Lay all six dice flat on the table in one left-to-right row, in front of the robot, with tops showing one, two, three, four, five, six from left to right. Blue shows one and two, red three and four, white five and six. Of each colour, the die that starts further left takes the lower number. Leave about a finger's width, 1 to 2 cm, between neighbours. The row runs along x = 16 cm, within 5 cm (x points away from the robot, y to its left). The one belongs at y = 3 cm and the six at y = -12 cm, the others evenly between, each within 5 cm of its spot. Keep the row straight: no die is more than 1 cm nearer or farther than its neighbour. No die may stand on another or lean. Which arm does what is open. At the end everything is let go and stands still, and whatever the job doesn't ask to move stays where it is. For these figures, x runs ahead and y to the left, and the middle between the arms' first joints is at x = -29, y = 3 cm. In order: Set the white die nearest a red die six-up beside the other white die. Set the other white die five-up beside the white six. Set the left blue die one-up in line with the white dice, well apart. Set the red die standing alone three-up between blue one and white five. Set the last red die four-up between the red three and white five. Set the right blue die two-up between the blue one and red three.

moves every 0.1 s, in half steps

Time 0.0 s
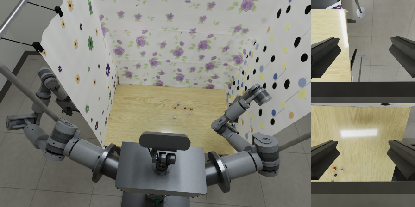C560 R631790389498600499496499400075e597757358 L376771380502600499400502504074e330736353

R500500500500500500464
R500500500500498500464
R490510507500482500473
R481518515502468498492e463496490
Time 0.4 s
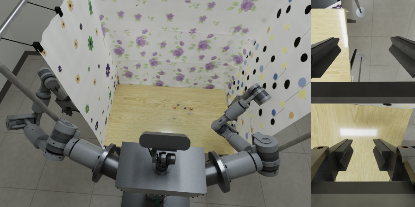C560 R630791390498600499506499400035e596758357 L376771380502600499400502504074e330736353

R463530524502444498505e457502481
R446542533502422500500
R442550538502412500500
R438554540502406500500
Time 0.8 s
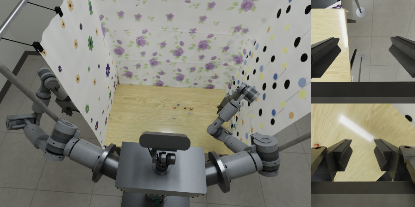C560 R619800398498600499562500421037e590761352 L376771380502600499400502504074e330736353

R436554538502404500500
R436552540502404500500
R438554540502404500500
R438554540502404500500e527518488
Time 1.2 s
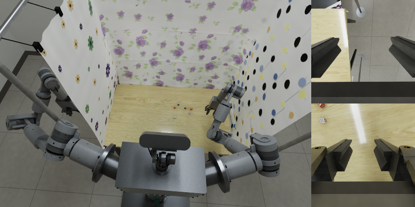C560 R604812406498600500599502486037e591764347 L376771380502600499400502504074e330736353

R438554540502404500500e532514496
R441552542502406498500
R439552542502406498500
R438554540500404500500
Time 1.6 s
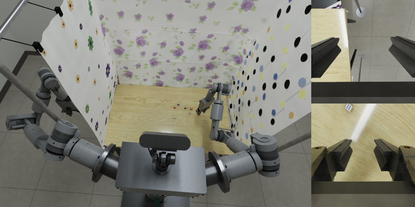C560 R591824415499600499582502557037e595766348 L376771380502600499400502504074e330736353

R437554542500404500500
R439552542502406500500
R448550535502420500500
R458544531502434500500
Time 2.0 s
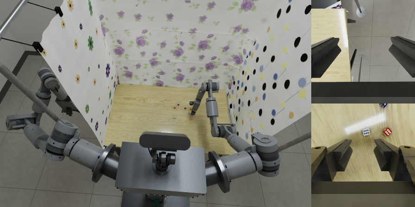C560 R579836423499600499528501596037e596763352 L376771380502600499400502504074e330736353

R473534520502460498500
R487526509500482498500
R492518506500492500500
R496514504
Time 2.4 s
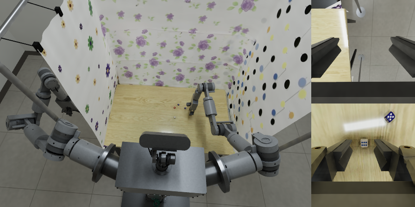C560 R576841425499600499515501599037e596762354 L376771380502600499400502504074e330736353

R500506502
hold
hold
hold
R500506502502500500490
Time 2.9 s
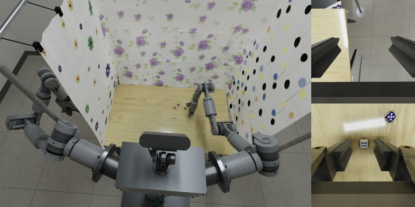C560 R576842425499600499515501599036e596762354 L376771380502600499400502504074e330736353

R502514500502500500490
R502516500500500500492
R502516500
R500514500
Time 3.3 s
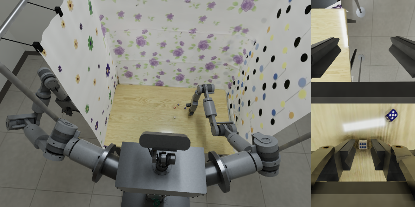C560 R576845425499600500514500599026e597762354 L376771380502600499400502504074e330736353

R500514500
R500510500500500500475
R500506500500500500474
R502502500500500500484
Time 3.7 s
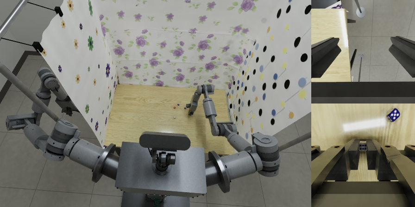C560 R576846425499600500514500599011e597762353 L376771380502600499400502504074e330736353

R500500500500500500490
R500486500500498500490
R500472500500498500490
R492466493502482500490
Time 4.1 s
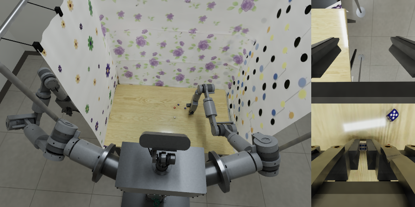C560 R576843425499600500511500599011e597763353 L376771380502600499400502504074e330736353

R481462487502464500490
R466466476500438500490
R456472467500416498490
R449486459500406498490
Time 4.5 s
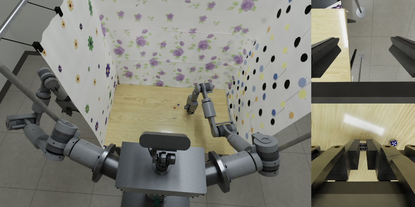C560 R569836420500600500459500591010e597764352 L376771380502600499400502504074e330736353

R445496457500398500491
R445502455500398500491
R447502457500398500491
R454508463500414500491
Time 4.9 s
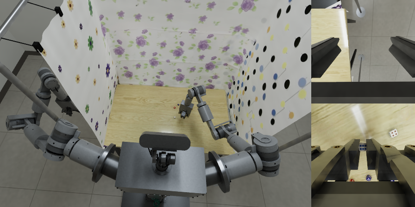C560 R557836410500600500406500535010e597766349 L376771380502600499400502504074e330736353

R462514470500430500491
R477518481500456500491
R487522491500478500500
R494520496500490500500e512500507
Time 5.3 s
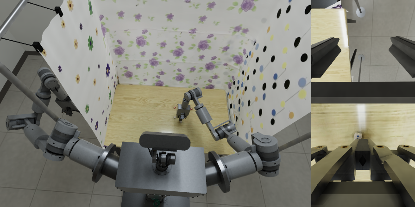C560 R552840406499600499400499506000e597767349 L376771380502600499400502504074e330736353

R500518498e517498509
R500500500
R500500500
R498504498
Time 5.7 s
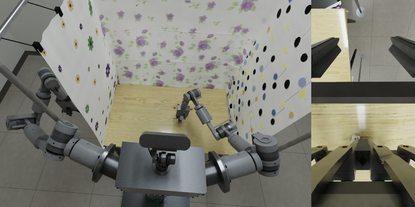C560 R552841406499600499400499505000e599767349 L376771380502600499400502504074e330736353

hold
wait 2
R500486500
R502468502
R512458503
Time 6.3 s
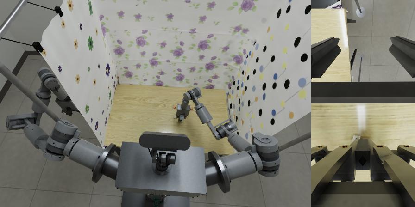C560 R552838406499600499400499505000e600767350 L376771380502600499400502504074e330736353

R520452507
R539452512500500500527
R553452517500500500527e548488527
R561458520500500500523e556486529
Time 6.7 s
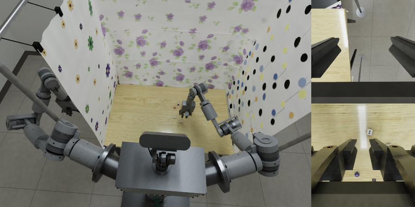C560 R561827409499600499400499505023e606765354 L376771380502600499400502504074e330736353

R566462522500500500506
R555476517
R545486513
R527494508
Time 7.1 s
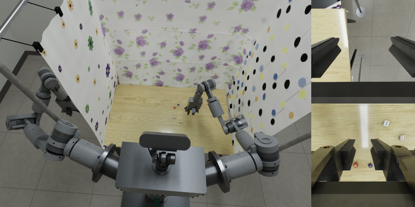C560 R572822412499600499400499506026e614763357 L376771380502600499400502504074e330736353

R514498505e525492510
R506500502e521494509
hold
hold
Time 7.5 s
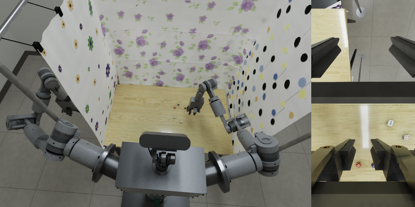C560 R574822412500600499400500506026e617763358 L376771380502600499400502504074e330736353

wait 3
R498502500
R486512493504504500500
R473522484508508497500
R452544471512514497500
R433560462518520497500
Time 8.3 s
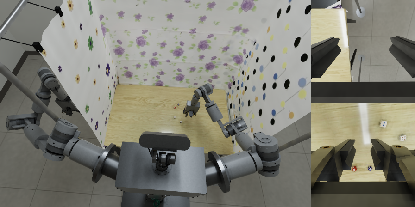C560 R566829409502600507401500516026e613767352 L376771380502600499400502504074e330736353

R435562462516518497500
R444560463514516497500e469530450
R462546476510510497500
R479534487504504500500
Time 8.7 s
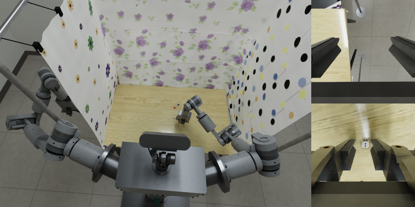C560 R555840402504599516403500525026e607773342 L376771380502600499400502504074e330736353

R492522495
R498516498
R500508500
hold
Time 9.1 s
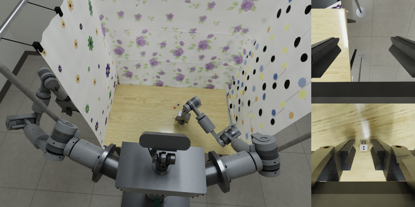C560 R555842402504599516403500526026e607774341 L376771380502600499400502504074e330736353

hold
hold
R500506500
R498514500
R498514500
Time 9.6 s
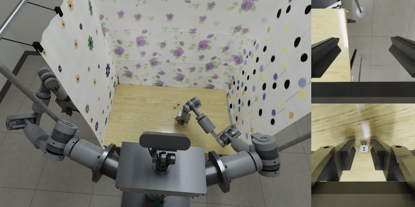C560 R555844403504599516404500526026e607774341 L376771380502600499400502504074e330736353

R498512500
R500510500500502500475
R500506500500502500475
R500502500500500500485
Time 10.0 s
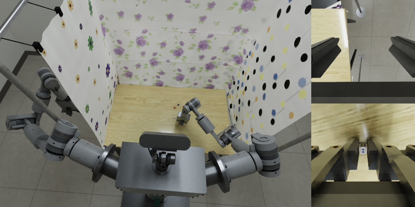C560 R555846403505599516404500527012e607774340 L376771380502600499400502504074e330736353

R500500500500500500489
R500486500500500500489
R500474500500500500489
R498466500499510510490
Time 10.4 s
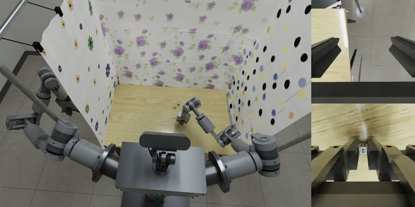C560 R554842403503599516404498528012e607774340 L376771380502600499400502504074e330736353

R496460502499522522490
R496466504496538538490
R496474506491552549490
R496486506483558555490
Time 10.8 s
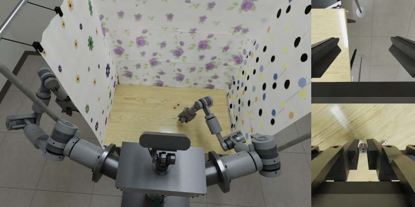C560 R553835404477596514423474558012e612777334 L376771380502600499400502504074e330736353

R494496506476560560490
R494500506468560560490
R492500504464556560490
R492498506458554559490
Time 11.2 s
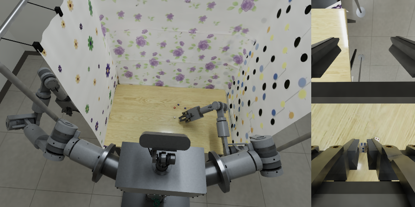C560 R553835406442581510471469590012e615780325 L376771380502600499400502504074e330736353

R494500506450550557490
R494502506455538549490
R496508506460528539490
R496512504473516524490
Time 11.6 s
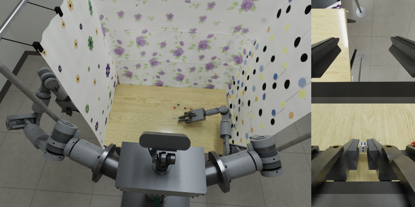C560 R550837405420560505503496600012e615779327 L376771380502600499400502504074e330736353

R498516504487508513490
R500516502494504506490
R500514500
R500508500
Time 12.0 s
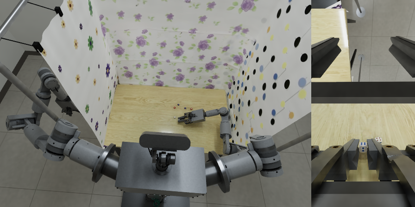C560 R550840406418556504506501600012e615779328 L376771380502600499400502504074e330736353

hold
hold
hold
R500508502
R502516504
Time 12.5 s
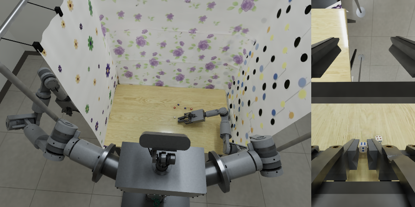C560 R550841406418556504506500600012e616778329 L376771380502600499400502504074e330736353

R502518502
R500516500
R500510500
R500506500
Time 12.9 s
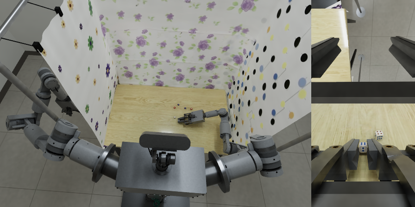C560 R550844406417556505506500600012e616778329 L376771380502600499400502504074e330736353

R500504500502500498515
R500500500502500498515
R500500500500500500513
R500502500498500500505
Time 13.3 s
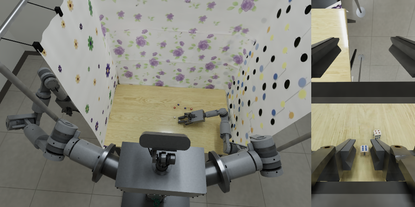C560 R551844407418557505506500600024e616778329 L376771380502600499400502504074e330736353

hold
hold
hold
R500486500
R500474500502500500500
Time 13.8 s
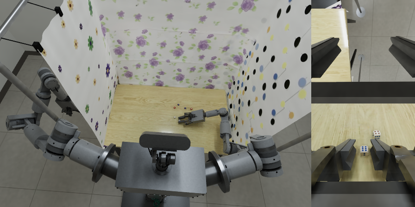C560 R551842407418557506507499600025e616778329 L376771380502600499400502504074e330736353

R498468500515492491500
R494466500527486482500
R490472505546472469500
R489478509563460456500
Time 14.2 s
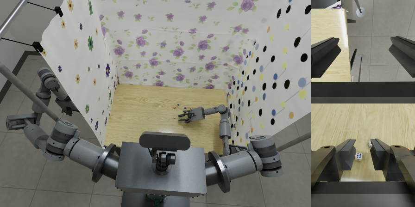C560 R550836408429569511487472595025e615780325 L376771380502600499400502504074e330736353

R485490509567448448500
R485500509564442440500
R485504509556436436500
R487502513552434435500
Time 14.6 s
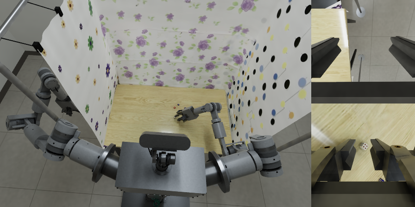C560 R546835410457588521432453556025e613780326 L376771380502600499400502504074e330736353

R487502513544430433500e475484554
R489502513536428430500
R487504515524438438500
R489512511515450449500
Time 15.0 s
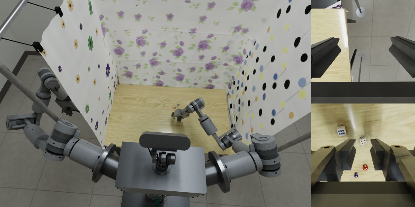C560 R544837412489595530401488504025e607776337 L376771380502600499400502504074e330736353

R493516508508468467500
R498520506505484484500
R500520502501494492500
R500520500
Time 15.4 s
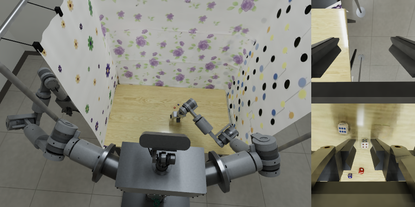C560 R544841413498595532400500493025e604774340 L376771380502600499400502504074e330736353

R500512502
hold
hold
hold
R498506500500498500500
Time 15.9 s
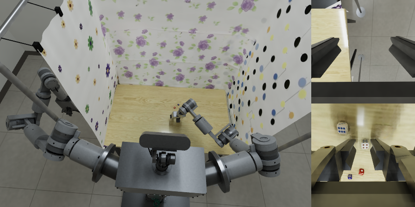C560 R544842413498595532400501493025e604774340 L376771380502600499400502504074e330736353

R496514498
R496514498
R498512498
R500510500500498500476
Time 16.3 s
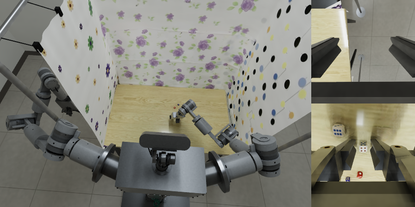C560 R543845413498595532400500492020e604774340 L376771380502600499400502504074e330736353

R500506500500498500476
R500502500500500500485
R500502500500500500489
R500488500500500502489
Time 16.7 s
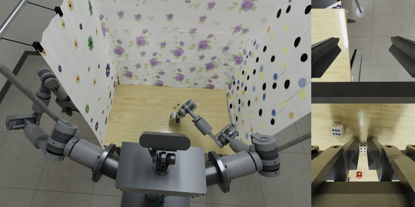C560 R542845413497595532400500491012e604774340 L376771380502600499400502504074e330736353

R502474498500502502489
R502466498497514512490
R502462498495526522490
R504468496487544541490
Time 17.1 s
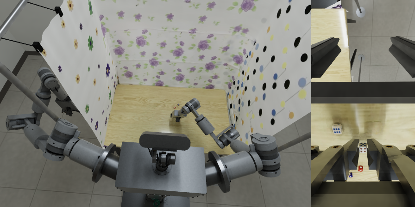C560 R541838412488595530401486506012e606775337 L376771380502600499400502504074e330736353

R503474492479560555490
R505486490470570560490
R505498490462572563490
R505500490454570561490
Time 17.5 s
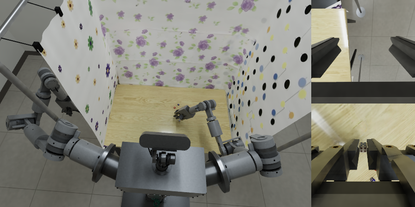C560 R544835411459589521434456561012e609779328 L376771380502600499400502504074e330736353

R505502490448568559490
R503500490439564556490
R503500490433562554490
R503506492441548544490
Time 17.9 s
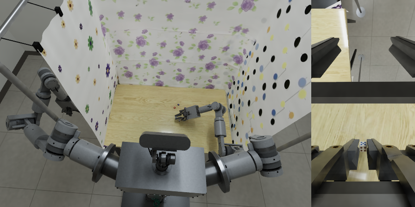C560 R544835409432573510489477597012e608779326 L376771380502600499400502504074e330736353

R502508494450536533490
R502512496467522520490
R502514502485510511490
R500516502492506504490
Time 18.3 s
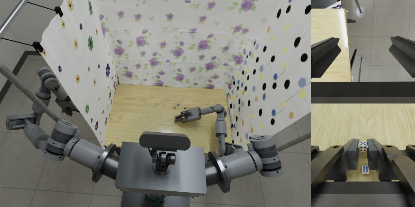C560 R544838407423564505505499600012e608778328 L376771380502600499400502504074e330736353

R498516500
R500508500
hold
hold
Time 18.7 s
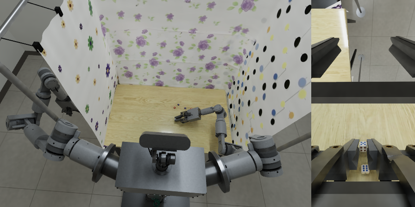C560 R544839407423564505506500600012e608778328 L376771380502600499400502504074e330736353

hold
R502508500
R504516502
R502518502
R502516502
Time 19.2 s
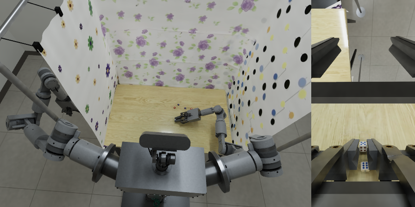C560 R544843407423564505506500600012e609778329 L376771380502600499400502504074e330736353

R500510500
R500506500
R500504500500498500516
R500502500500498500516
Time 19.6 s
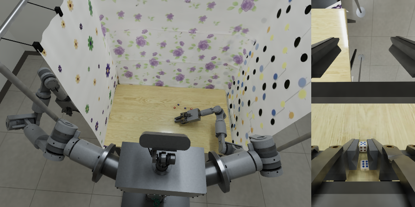C560 R544844407423564504506500600018e609778329 L376771380502600499400502504074e330736353

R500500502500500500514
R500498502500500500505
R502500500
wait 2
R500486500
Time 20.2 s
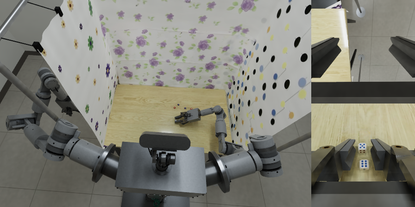C560 R544843408423564504506500600026e609778330 L376771380502600499400502504074e330736353

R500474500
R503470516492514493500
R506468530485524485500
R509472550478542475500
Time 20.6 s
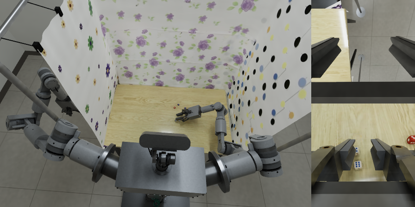C560 R547837413430571509522509597026e605777330 L376771380502600499400502504074e330736353

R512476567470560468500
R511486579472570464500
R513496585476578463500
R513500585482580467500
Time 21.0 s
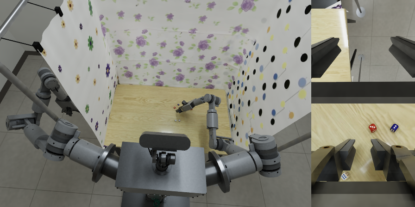C560 R550836430462589523574515565026e592771337 L376771380502600499400502504074e330736353

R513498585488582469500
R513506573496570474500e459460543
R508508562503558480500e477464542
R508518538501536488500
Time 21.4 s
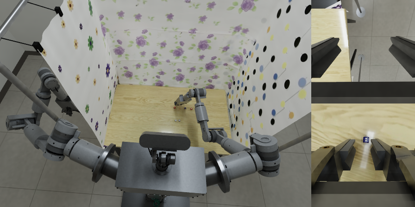C560 R552838444491595531598502520026e582763344 L376771380502600499400502504074e330736353

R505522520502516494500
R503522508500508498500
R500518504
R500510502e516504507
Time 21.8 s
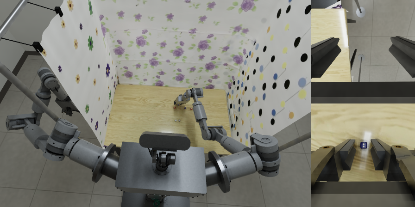C560 R552842445495595532599501515026e582762347 L376771380502600499400502504074e330736353

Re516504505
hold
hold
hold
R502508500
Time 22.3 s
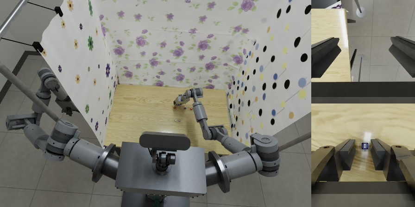C560 R552842445495595532599500515026e583762347 L376771380502600499400502504074e330736353

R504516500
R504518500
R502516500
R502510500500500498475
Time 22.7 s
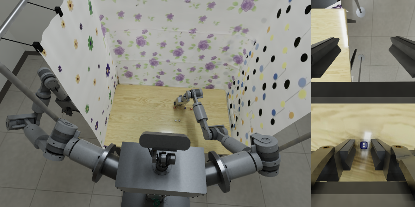C560 R552845445495595532599500515021e584763347 L376771380502600499400502504074e330736353

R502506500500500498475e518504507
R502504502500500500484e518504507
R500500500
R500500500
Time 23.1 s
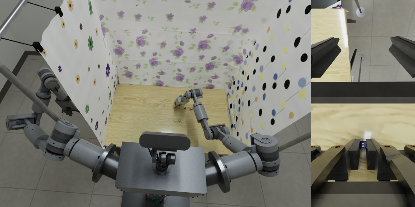C560 R552845445495595532599501515010e586763348 L376771380502600499400502504074e330736353

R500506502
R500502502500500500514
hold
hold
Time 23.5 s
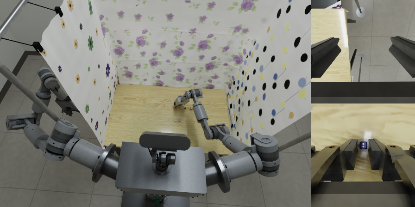C560 R552846445495595532599501515020e586763348 L376771380502600499400502504074e330736353

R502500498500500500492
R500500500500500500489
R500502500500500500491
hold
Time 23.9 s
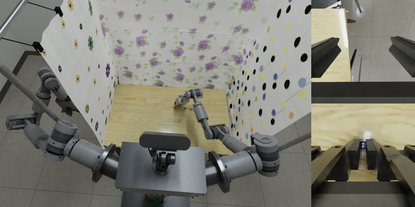C560 R552846446495595532599500515010e586763348 L376771380502600499400502504074e330736353

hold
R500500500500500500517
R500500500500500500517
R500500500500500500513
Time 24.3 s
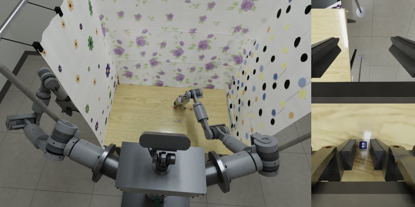C560 R552846446495595532599500515024e586763348 L376771380502600499400502504074e330736353

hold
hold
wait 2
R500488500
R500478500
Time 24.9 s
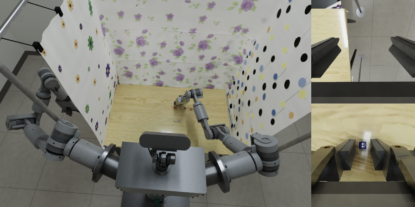C560 R553844446495595532599500515025e586763348 L376771380502600499400502504074e330736353

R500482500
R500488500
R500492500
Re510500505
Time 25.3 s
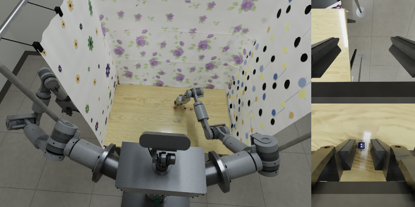C560 R553842445495595532599500515025e586763348 L376771380502600499400502504074e330736353

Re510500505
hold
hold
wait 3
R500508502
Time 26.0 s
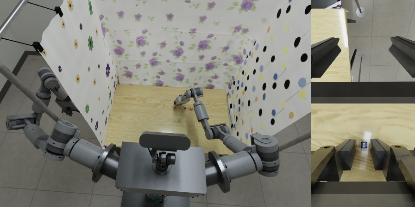C560 R552842445495595532599500515025e587763348 L376771380502600499400502504074e330736353

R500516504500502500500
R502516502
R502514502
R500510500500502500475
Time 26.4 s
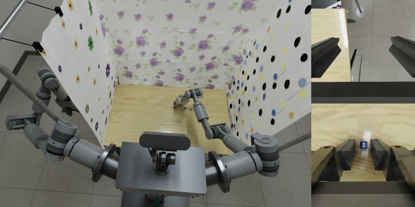C560 R552845445495595532599500514020e587763349 L376771380502600499400502504074e330736353

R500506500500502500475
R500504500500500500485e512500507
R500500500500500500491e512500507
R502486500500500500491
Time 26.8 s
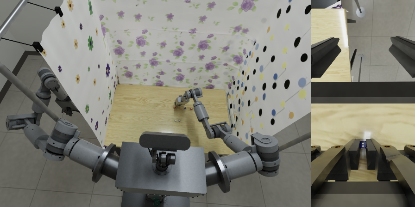C560 R552845446495595532599500513010e588763349 L376771380502600499400502504074e330736353

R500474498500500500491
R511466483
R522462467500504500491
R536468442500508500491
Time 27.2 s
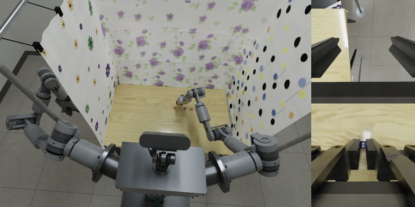C560 R556837441496594533599500511010e590767345 L376771380502600499400502504074e330736353

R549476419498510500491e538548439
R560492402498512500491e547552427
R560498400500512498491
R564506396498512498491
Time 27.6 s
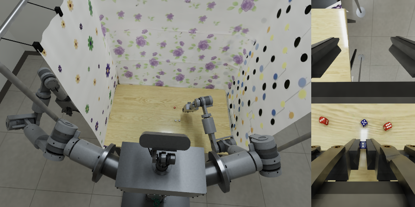C560 R568835421499595532600500502010e598777329 L376771380502600499400502504074e330736353

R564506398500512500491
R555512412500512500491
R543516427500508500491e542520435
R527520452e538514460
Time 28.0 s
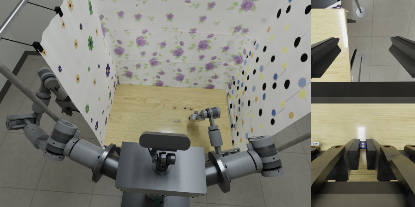C560 R579837404502595532600500495010e605783313 L376771380502600499400502504074e330736353

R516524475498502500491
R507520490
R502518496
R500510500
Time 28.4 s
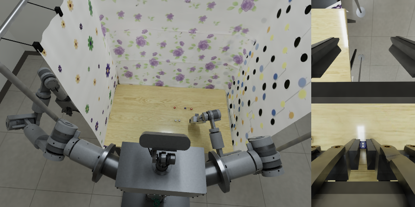C560 R580841402502595532600500494010e608783310 L376771380502600499400502504074e330736353

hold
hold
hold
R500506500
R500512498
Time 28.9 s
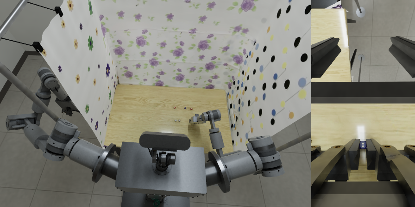C560 R580842402502595532600500494010e608783310 L376771380502600499400502504074e330736353

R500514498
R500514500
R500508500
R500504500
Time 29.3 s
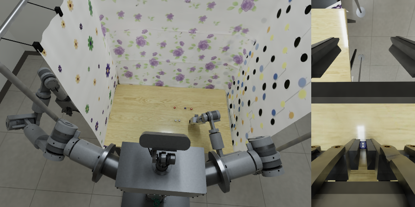C560 R580844402502595532600500494010e608784309 L376771380502600499400502504074e330736353

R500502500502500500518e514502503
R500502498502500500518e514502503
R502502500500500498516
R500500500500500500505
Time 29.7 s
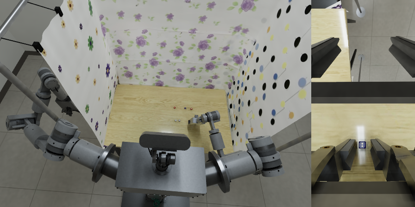C560 R580845401502595532600500494025e610784309 L376771380502600499400502504074e330736353

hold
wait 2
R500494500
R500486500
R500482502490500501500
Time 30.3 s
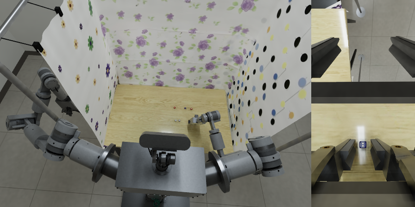C560 R580843401502595531600500494025e609783312 L376771380502600499400502504074e330736353

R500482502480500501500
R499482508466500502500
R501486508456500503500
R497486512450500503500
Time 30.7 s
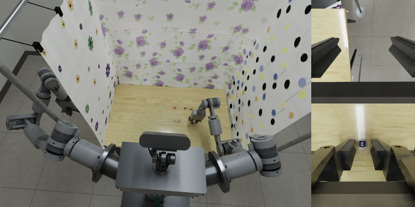C560 R580840402501600503600500494025e605776332 L376771380502600499400502504074e330736353

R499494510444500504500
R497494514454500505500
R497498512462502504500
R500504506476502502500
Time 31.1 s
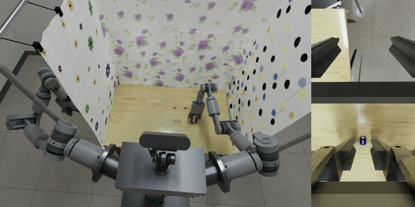C560 R580840403498596470600500494025e602761356 L376771380502600499400502504074e330736353

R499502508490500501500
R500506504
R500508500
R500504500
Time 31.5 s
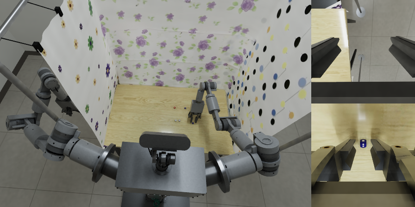C560 R580841403498594467600500494025e602758360 L376771380502600499400502504074e330736353

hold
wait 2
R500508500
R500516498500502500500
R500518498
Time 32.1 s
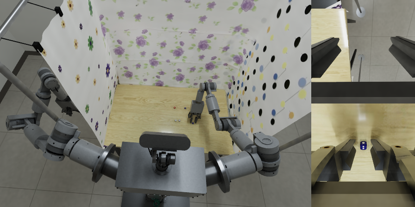C560 R580843403497595468600500493025e602758360 L376771380502600499400502504074e330736353

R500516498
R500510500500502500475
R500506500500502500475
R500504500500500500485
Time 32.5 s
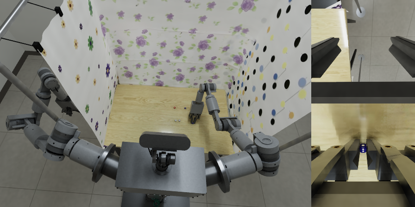C560 R580845403497595467600501492011e602758360 L376771380502600499400502504074e330736353

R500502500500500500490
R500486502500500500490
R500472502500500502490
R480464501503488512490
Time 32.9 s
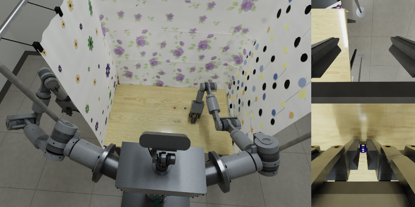C560 R579842404496595468600502494011e602759360 L376771380502600499400502504074e330736353

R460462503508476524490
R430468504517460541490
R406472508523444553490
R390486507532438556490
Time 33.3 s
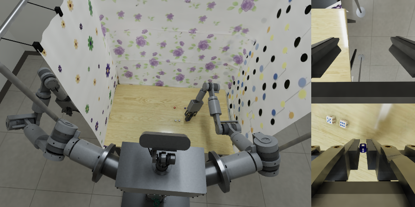C560 R564835405475594477589532532011e603763354 L376771380502600499400502504074e330736353

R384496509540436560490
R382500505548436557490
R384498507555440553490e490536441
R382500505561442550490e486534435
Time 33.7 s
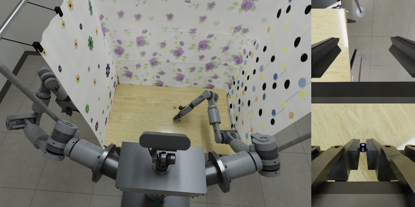C560 R538835408444583492543537582011e602771343 L376771380502600499400502504074e330736353

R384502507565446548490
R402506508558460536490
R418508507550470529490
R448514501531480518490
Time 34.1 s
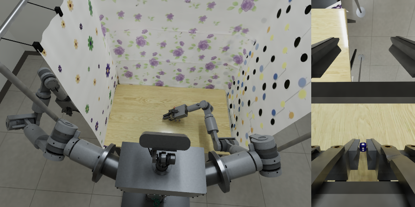C560 R519836410425566504509504600011e601775333 L376771380502600499400502504074e330736353

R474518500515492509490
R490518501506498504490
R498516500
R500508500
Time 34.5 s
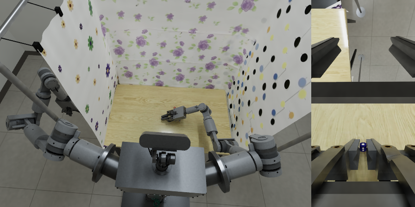C560 R516840410423564505506500600011e600776332 L376771380502600499400502504074e330736353

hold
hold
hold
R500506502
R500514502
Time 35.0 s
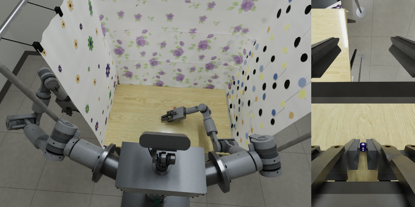C560 R516841409423564505506500600011e600776332 L376771380502600499400502504074e330736353

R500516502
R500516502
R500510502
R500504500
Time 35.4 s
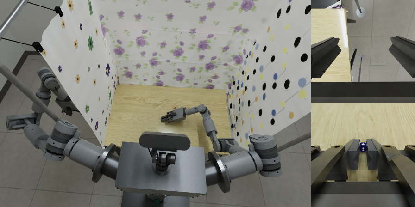C560 R516844409423564505506500600011e600776333 L376771380502600499400502504074e330736353

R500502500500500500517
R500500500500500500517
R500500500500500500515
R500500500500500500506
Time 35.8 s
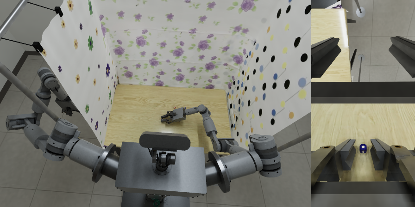C560 R516844409423564505506500600025e600776333 L376771380502600499400502504074e330736353

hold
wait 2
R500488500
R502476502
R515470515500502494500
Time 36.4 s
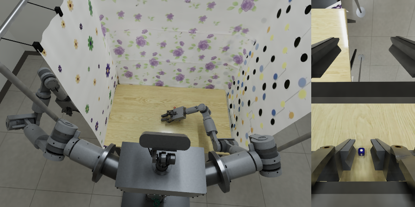C560 R516840410424564505507500600025e600775334 L376771380502600499400502504074e330736353

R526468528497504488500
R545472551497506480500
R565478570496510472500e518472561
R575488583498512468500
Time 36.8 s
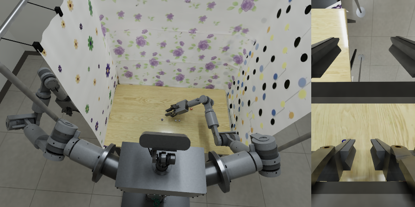C560 R527835422436576507514502599025e602771343 L376771380502600499400502504074e330736353

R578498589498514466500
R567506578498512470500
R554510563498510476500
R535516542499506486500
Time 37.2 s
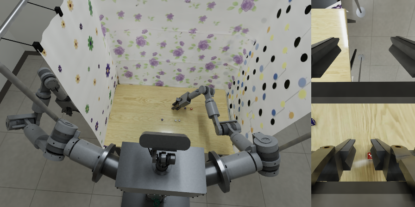C560 R540837436453588510522501598025e603763355 L376771380502600499400502504074e330736353

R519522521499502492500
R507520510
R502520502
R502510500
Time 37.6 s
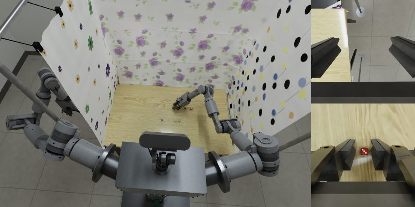C560 R542841438455589510523500597025e603761357 L376771380502600499400502504074e330736353

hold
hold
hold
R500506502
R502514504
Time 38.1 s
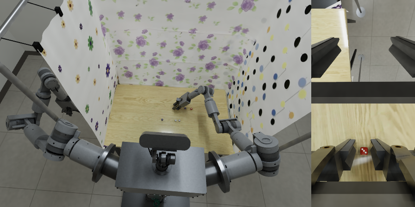C560 R542843438456589510523500597025e603761357 L376771380502600499400502504074e330736353

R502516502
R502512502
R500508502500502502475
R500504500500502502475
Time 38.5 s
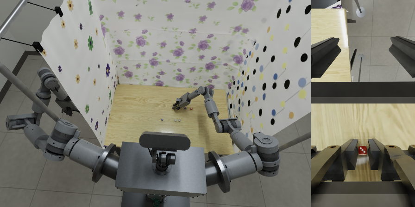C560 R542844439455589511523500597014e603761358 L376771380502600499400502504074e330736353

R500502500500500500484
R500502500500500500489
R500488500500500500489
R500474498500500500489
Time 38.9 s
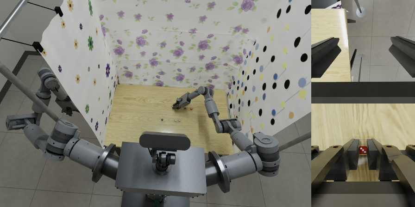C560 R542843439455588511524500597012e603761357 L376771380502600499400502504074e330736353

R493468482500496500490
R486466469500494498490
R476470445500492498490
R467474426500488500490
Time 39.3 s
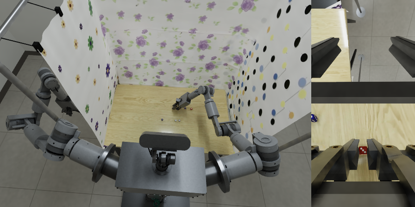C560 R539836431455589509519499598012e602765352 L376771380502600499400502504074e330736353

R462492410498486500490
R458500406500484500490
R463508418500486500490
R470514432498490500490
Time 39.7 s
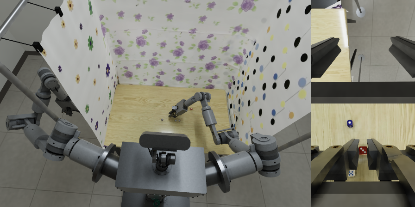C560 R531836414455589504509499600012e600771342 L376771380502600499400502504074e330736353

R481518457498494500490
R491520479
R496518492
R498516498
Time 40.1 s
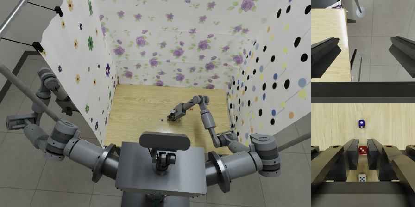C560 R529840409455589503507500600012e599773339 L376771380502600499400502504074e330736353

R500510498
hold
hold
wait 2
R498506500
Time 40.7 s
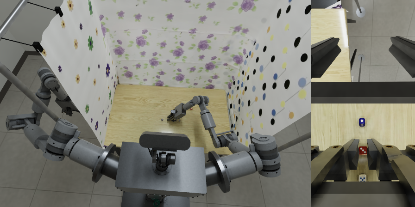C560 R529841409455589503507500600012e599773339 L376771380502600499400502504074e330736353

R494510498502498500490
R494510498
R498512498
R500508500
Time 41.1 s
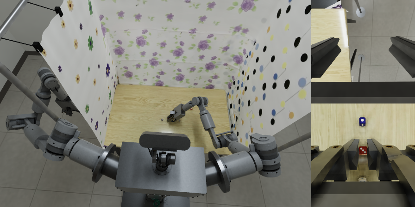C560 R528843409455589503506499600012e599773338 L376771380502600499400502504074e330736353

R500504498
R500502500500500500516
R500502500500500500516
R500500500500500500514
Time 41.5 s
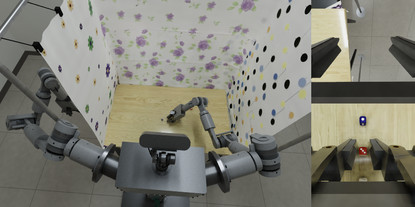C560 R528843408455589503506500600024e599773338 L376771380502600499400502504074e330736353

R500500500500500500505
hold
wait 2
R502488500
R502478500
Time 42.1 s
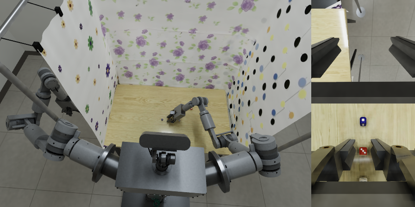C560 R528842408455589503506499600026e599773338 L376771380502600499400502504074e330736353

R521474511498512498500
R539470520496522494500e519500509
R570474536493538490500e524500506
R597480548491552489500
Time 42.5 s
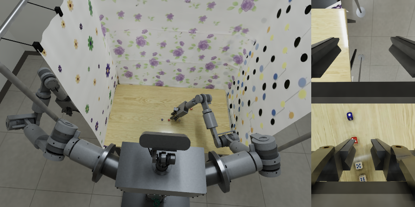C560 R539836414460591509529503596026e602773339 L376771380502600499400502504074e330736353

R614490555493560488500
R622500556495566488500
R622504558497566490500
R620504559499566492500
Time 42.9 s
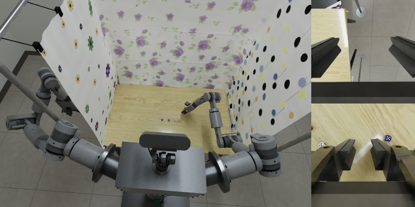C560 R564836426475594522572503570026e606774339 L376771380502600499400502504074e330736353

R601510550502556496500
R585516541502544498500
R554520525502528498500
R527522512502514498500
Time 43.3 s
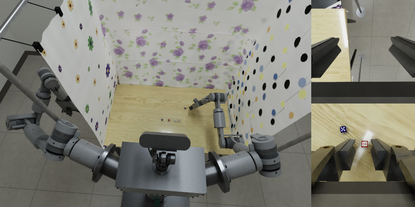C560 R580839434485594529589500546026e609775338 L376771380502600499400502504074e330736353

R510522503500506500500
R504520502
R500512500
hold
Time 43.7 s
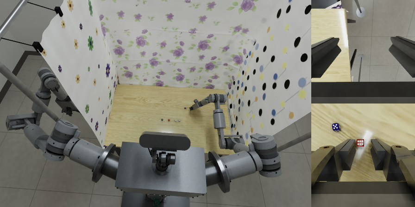C560 R582842435486594530590500544026e609775337 L376771380502600499400502504074e330736353

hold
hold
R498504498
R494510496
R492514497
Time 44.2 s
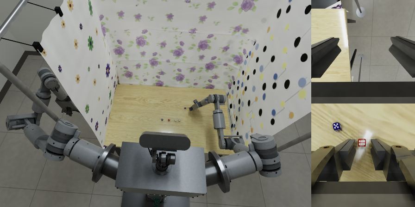C560 R581843434485594530590500544026e609775337 L376771380502600499400502504074e330736353

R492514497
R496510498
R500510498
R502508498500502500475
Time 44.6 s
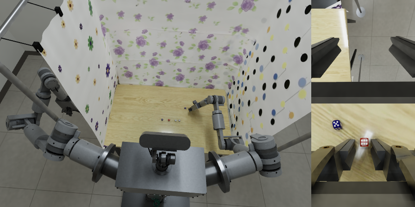C560 R580845434486594530590500544021e608775336 L376771380502600499400502504074e330736353

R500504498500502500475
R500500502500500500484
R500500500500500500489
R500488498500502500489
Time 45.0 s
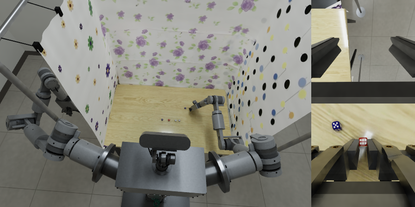C560 R580845434486594530590500544012e608775336 L376771380502600499400502504074e330736353

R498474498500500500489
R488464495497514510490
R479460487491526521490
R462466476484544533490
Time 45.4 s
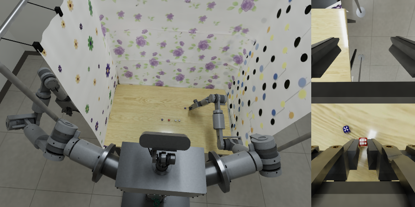C560 R577838431480594528595512529012e605775335 L376771380502600499400502504074e330736353

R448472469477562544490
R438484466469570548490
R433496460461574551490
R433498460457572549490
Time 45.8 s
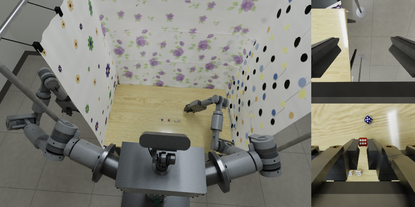C560 R564835424459589521583546469012e595774333 L376771380502600499400502504074e330736353

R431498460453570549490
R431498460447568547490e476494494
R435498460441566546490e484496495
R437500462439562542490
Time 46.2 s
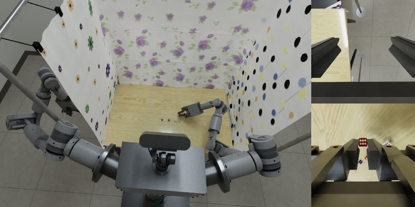C560 R550835415438578513535541416012e588772331 L376771380502600499400502504074e330736353

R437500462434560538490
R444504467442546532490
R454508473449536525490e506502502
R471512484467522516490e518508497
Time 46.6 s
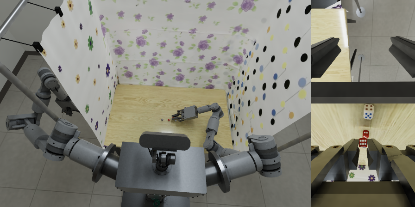C560 R537836408425566505498505400012e584771332 L376771380502600499400502504074e330736353

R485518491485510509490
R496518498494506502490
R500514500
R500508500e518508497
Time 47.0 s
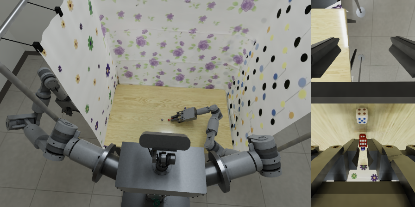C560 R536839407423564505494500400012e586771331 L376771380502600499400502504074e330736353

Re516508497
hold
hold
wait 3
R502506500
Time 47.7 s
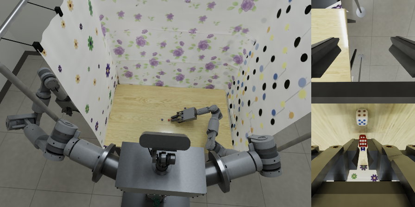C560 R536839407423564505494500400012e588772331 L376771380502600499400502504074e330736353

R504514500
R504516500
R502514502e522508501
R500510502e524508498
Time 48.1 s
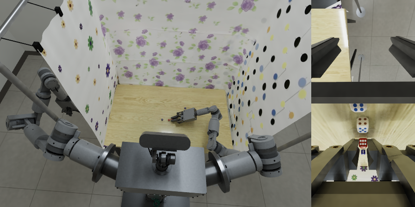C560 R536842408423564505494500400012e590773331 L376771380502600499400502504074e330736353

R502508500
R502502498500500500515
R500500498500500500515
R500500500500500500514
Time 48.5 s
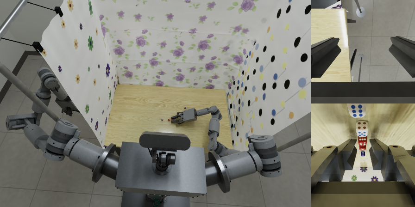C560 R537843407423564505494500400023e592774331 L376771380502600499400502504074e330736353

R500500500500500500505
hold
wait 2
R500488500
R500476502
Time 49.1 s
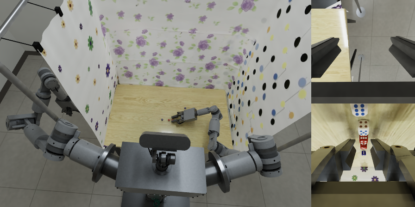C560 R537842408424564505494500400025e592774330 L376771380502600499400502504074e330736353

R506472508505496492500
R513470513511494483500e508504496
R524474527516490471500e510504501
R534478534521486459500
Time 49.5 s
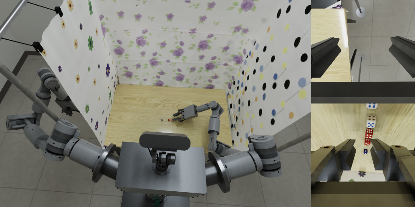C560 R541836411435576507501510400025e592774331 L376771380502600499400502504074e330736353

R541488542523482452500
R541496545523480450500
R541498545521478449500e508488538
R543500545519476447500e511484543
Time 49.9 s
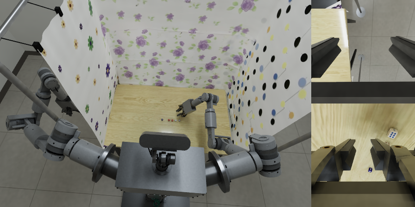C560 R550835420466593513523521405025e591771337 L376771380502600499400502504074e330736353

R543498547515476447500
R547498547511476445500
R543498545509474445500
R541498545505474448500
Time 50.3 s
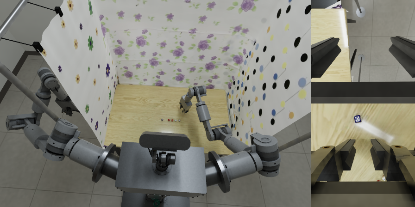C560 R560836430504599516548513413025e588764348 L376771380502600499400502504074e330736353

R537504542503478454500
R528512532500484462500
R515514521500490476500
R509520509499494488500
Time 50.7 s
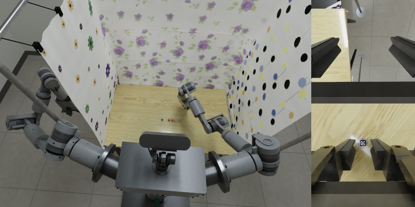C560 R566839436525595519559500419025e584756356 L376771380502600499400502504074e330736353

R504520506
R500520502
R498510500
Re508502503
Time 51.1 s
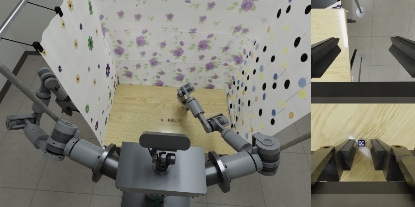C560 R565842436526595518559499420025e583755357 L376771380502600499400502504074e330736353

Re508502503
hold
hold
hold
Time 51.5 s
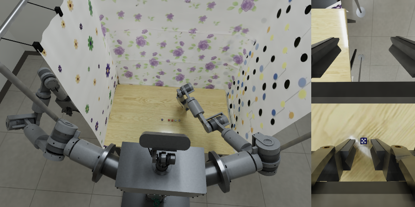C560 R565842436526595519560499420025e583755357 L376771380502600499400502504074e330736353

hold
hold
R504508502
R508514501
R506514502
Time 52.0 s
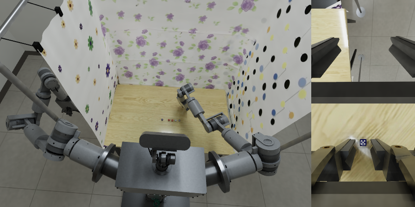C560 R566844436526595519560499420025e584755357 L376771380502600499400502504074e330736353

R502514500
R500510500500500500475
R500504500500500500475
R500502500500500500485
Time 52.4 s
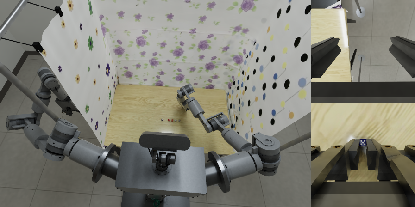C560 R566846436526595519560500420011e584755357 L376771380502600499400502504074e330736353

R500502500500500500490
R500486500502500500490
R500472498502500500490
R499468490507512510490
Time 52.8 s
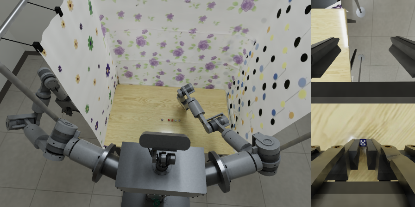C560 R565842436525595520558502419011e585758354 L376771380502600499400502504074e330736353

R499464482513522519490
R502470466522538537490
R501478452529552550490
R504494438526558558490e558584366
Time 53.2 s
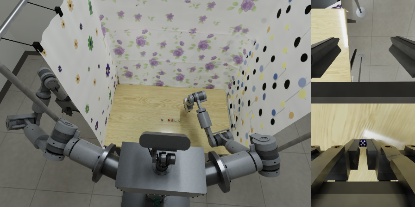C560 R565835429504594533523531408011e593772335 L376771380502600499400502504074e330736353

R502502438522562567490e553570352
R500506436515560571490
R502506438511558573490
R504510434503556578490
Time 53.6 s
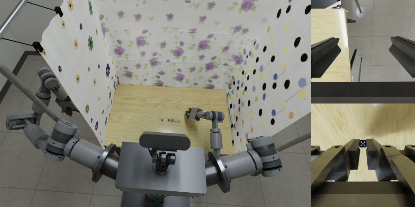C560 R566835417473583548461536416011e601782304 L376771380502600499400502504074e330736353

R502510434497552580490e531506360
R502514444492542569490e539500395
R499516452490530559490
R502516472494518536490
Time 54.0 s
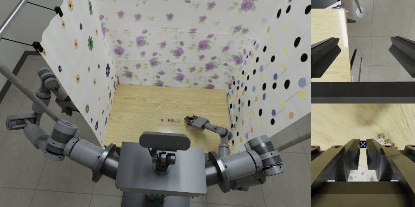C560 R565837407452567556428505431011e606782283 L376771380502600499400502504074e330736353

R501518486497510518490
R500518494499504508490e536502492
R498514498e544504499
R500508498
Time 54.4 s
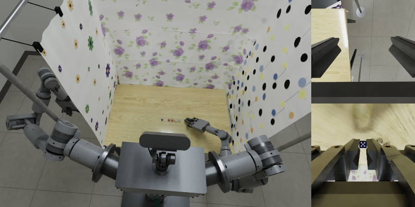C560 R565839406449564557425501433011e610782280 L376771380502600499400502504074e330736353

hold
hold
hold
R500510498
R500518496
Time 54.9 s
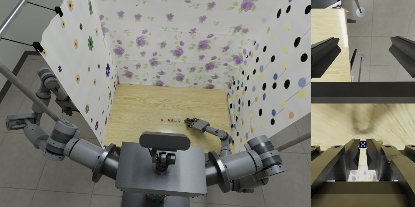C560 R566841406449564557425501434011e611783280 L376771380502600499400502504074e330736353

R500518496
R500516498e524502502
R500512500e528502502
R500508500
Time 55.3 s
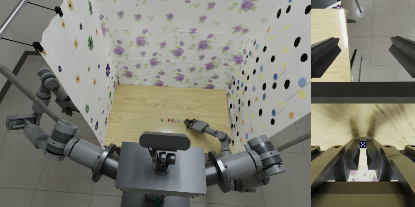C560 R565844406449564557425500433011e614783280 L376771380502600499400502504074e330736353

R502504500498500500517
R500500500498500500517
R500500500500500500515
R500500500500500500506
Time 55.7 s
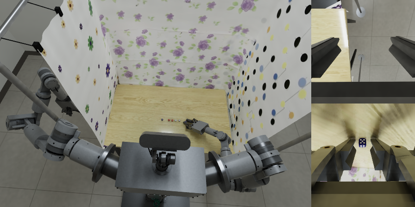C560 R565844405449565557425499433025e614783280 L376771380502600499400502504074e330736353

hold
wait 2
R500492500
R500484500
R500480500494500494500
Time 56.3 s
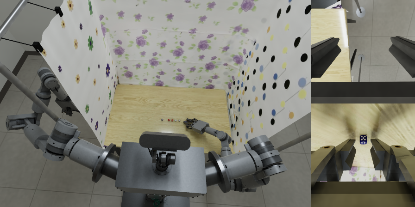C560 R565843405450566556425499434025e614783281 L376771380502600499400502504074e330736353

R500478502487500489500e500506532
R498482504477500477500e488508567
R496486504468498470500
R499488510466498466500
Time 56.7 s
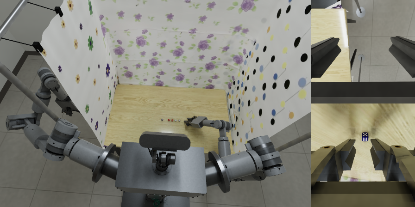C560 R566840406463584541425499434025e610783297 L376771380502600499400502504074e330736353

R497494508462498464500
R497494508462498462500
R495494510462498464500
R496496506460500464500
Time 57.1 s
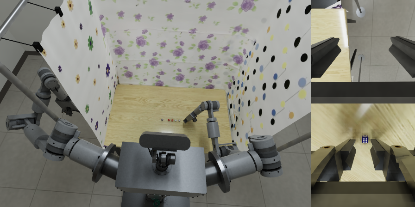C560 R565840406488599512425499434025e598777327 L376771380502600499400502504074e330736353

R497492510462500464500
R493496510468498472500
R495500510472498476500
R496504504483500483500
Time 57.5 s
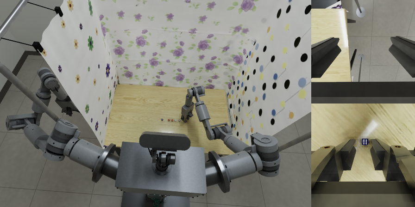C560 R565841407509599489425499434025e588764349 L376771380502600499400502504074e330736353

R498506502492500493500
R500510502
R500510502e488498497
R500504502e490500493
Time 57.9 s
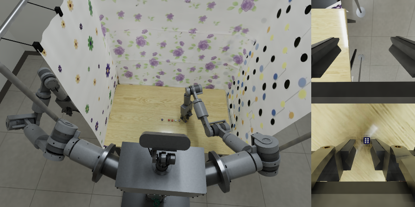C560 R565842408511598486425499434025e586760352 L376771380502600499400502504074e330736353

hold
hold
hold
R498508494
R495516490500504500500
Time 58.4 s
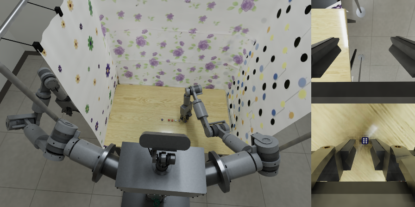C560 R564843407511598486425499434025e586761351 L376771380502600499400502504074e330736353

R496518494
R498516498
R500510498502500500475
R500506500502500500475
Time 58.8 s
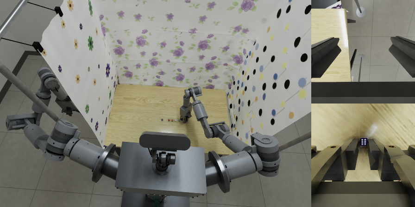C560 R564846407511598487424500435013e585761350 L376771380502600499400502504074e330736353

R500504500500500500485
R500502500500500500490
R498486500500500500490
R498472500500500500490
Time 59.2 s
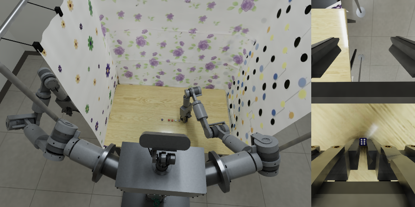C560 R564845406511598486424500435011e586762349 L376771380502600499400502504074e330736353

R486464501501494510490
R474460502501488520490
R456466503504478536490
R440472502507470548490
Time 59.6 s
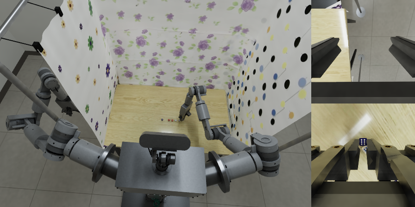C560 R555837407492599489436486425011e588764347 L376771380502600499400502504074e330736353

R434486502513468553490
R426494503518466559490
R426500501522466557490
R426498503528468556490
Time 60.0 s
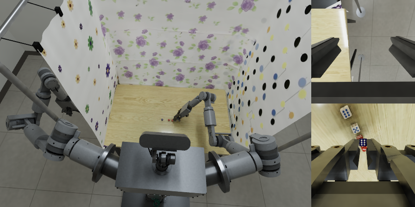C560 R539835407452588496468478408011e594771338 L376771380502600499400502504074e330736353

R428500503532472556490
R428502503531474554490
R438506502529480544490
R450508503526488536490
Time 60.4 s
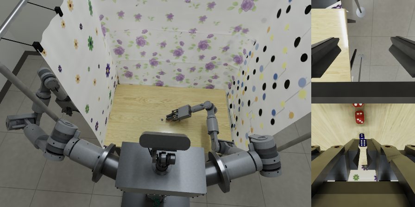C560 R525835408424565503492495400011e598776331 L376771380502600499400502504074e330736353

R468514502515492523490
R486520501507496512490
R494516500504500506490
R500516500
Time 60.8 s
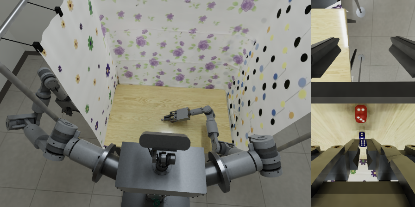C560 R521839408418557505494500400011e598776330 L376771380502600499400502504074e330736353

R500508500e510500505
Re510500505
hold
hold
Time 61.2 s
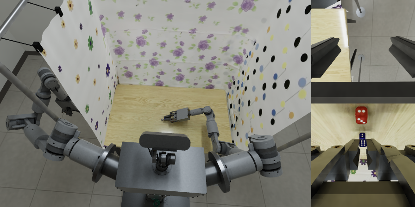C560 R521839408418557505494501400011e600776330 L376771380502600499400502504074e330736353

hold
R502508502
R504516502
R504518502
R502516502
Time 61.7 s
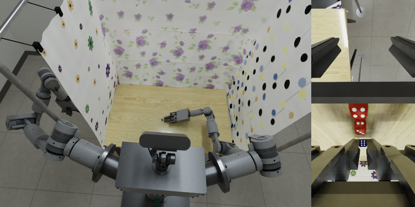C560 R522843408418557505494500400011e600776330 L376771380502600499400502504074e330736353

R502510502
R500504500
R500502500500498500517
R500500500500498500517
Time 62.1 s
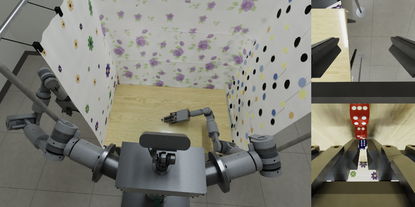C560 R522844408418557504495500400016e600776331 L376771380502600499400502504074e330736353

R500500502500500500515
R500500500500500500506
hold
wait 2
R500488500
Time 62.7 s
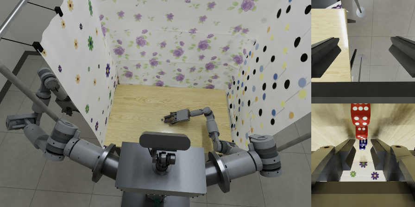C560 R522843409418557505494500400025e601776331 L376771380502600499400502504074e330736353

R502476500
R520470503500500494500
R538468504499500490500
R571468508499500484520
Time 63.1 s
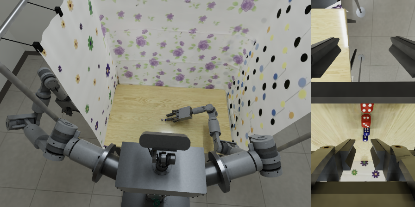C560 R528836410421561505494500400028e603776331 L376771380502600499400502504074e330736353

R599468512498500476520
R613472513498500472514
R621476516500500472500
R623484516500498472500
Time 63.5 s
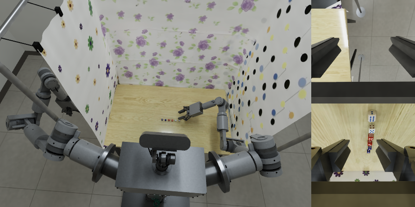C560 R553831412435576503494500400043e612776335 L376771380502600499400502504074e330736353

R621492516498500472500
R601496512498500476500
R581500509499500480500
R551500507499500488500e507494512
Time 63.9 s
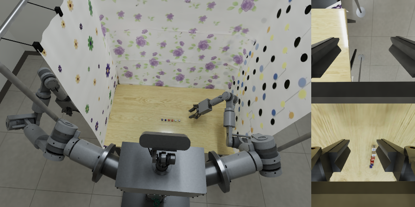C560 R573831415449586503494500400043e620774339 L376771380502600499400502504074e330736353

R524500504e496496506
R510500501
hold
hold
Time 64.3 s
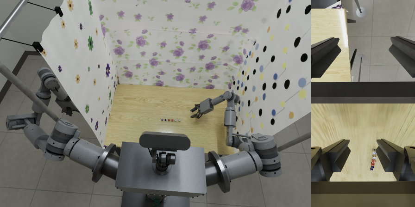C560 R575831415450586503494500400043e620773340 L376771380502600499400502504074e330736353

hold
hold
hold
hold
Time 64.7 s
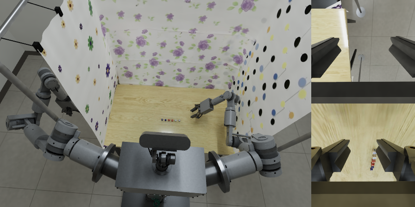C560 R575831415450586503494500400043e620773340 L376771380502600499400502504074e330736353

hold
hold
hold
hold
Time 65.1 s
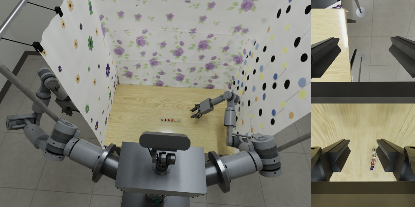C560 R575831415450586503494500400043e620773340 L376771380502600499400502504074e330736353

hold
hold
hold
hold
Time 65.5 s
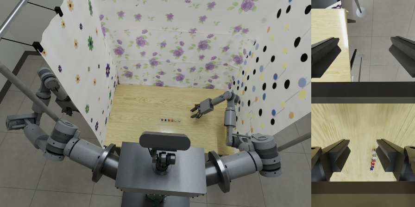C560 R575831415450586503494500400043e620773340 L376771380502600499400502504074e330736353

done
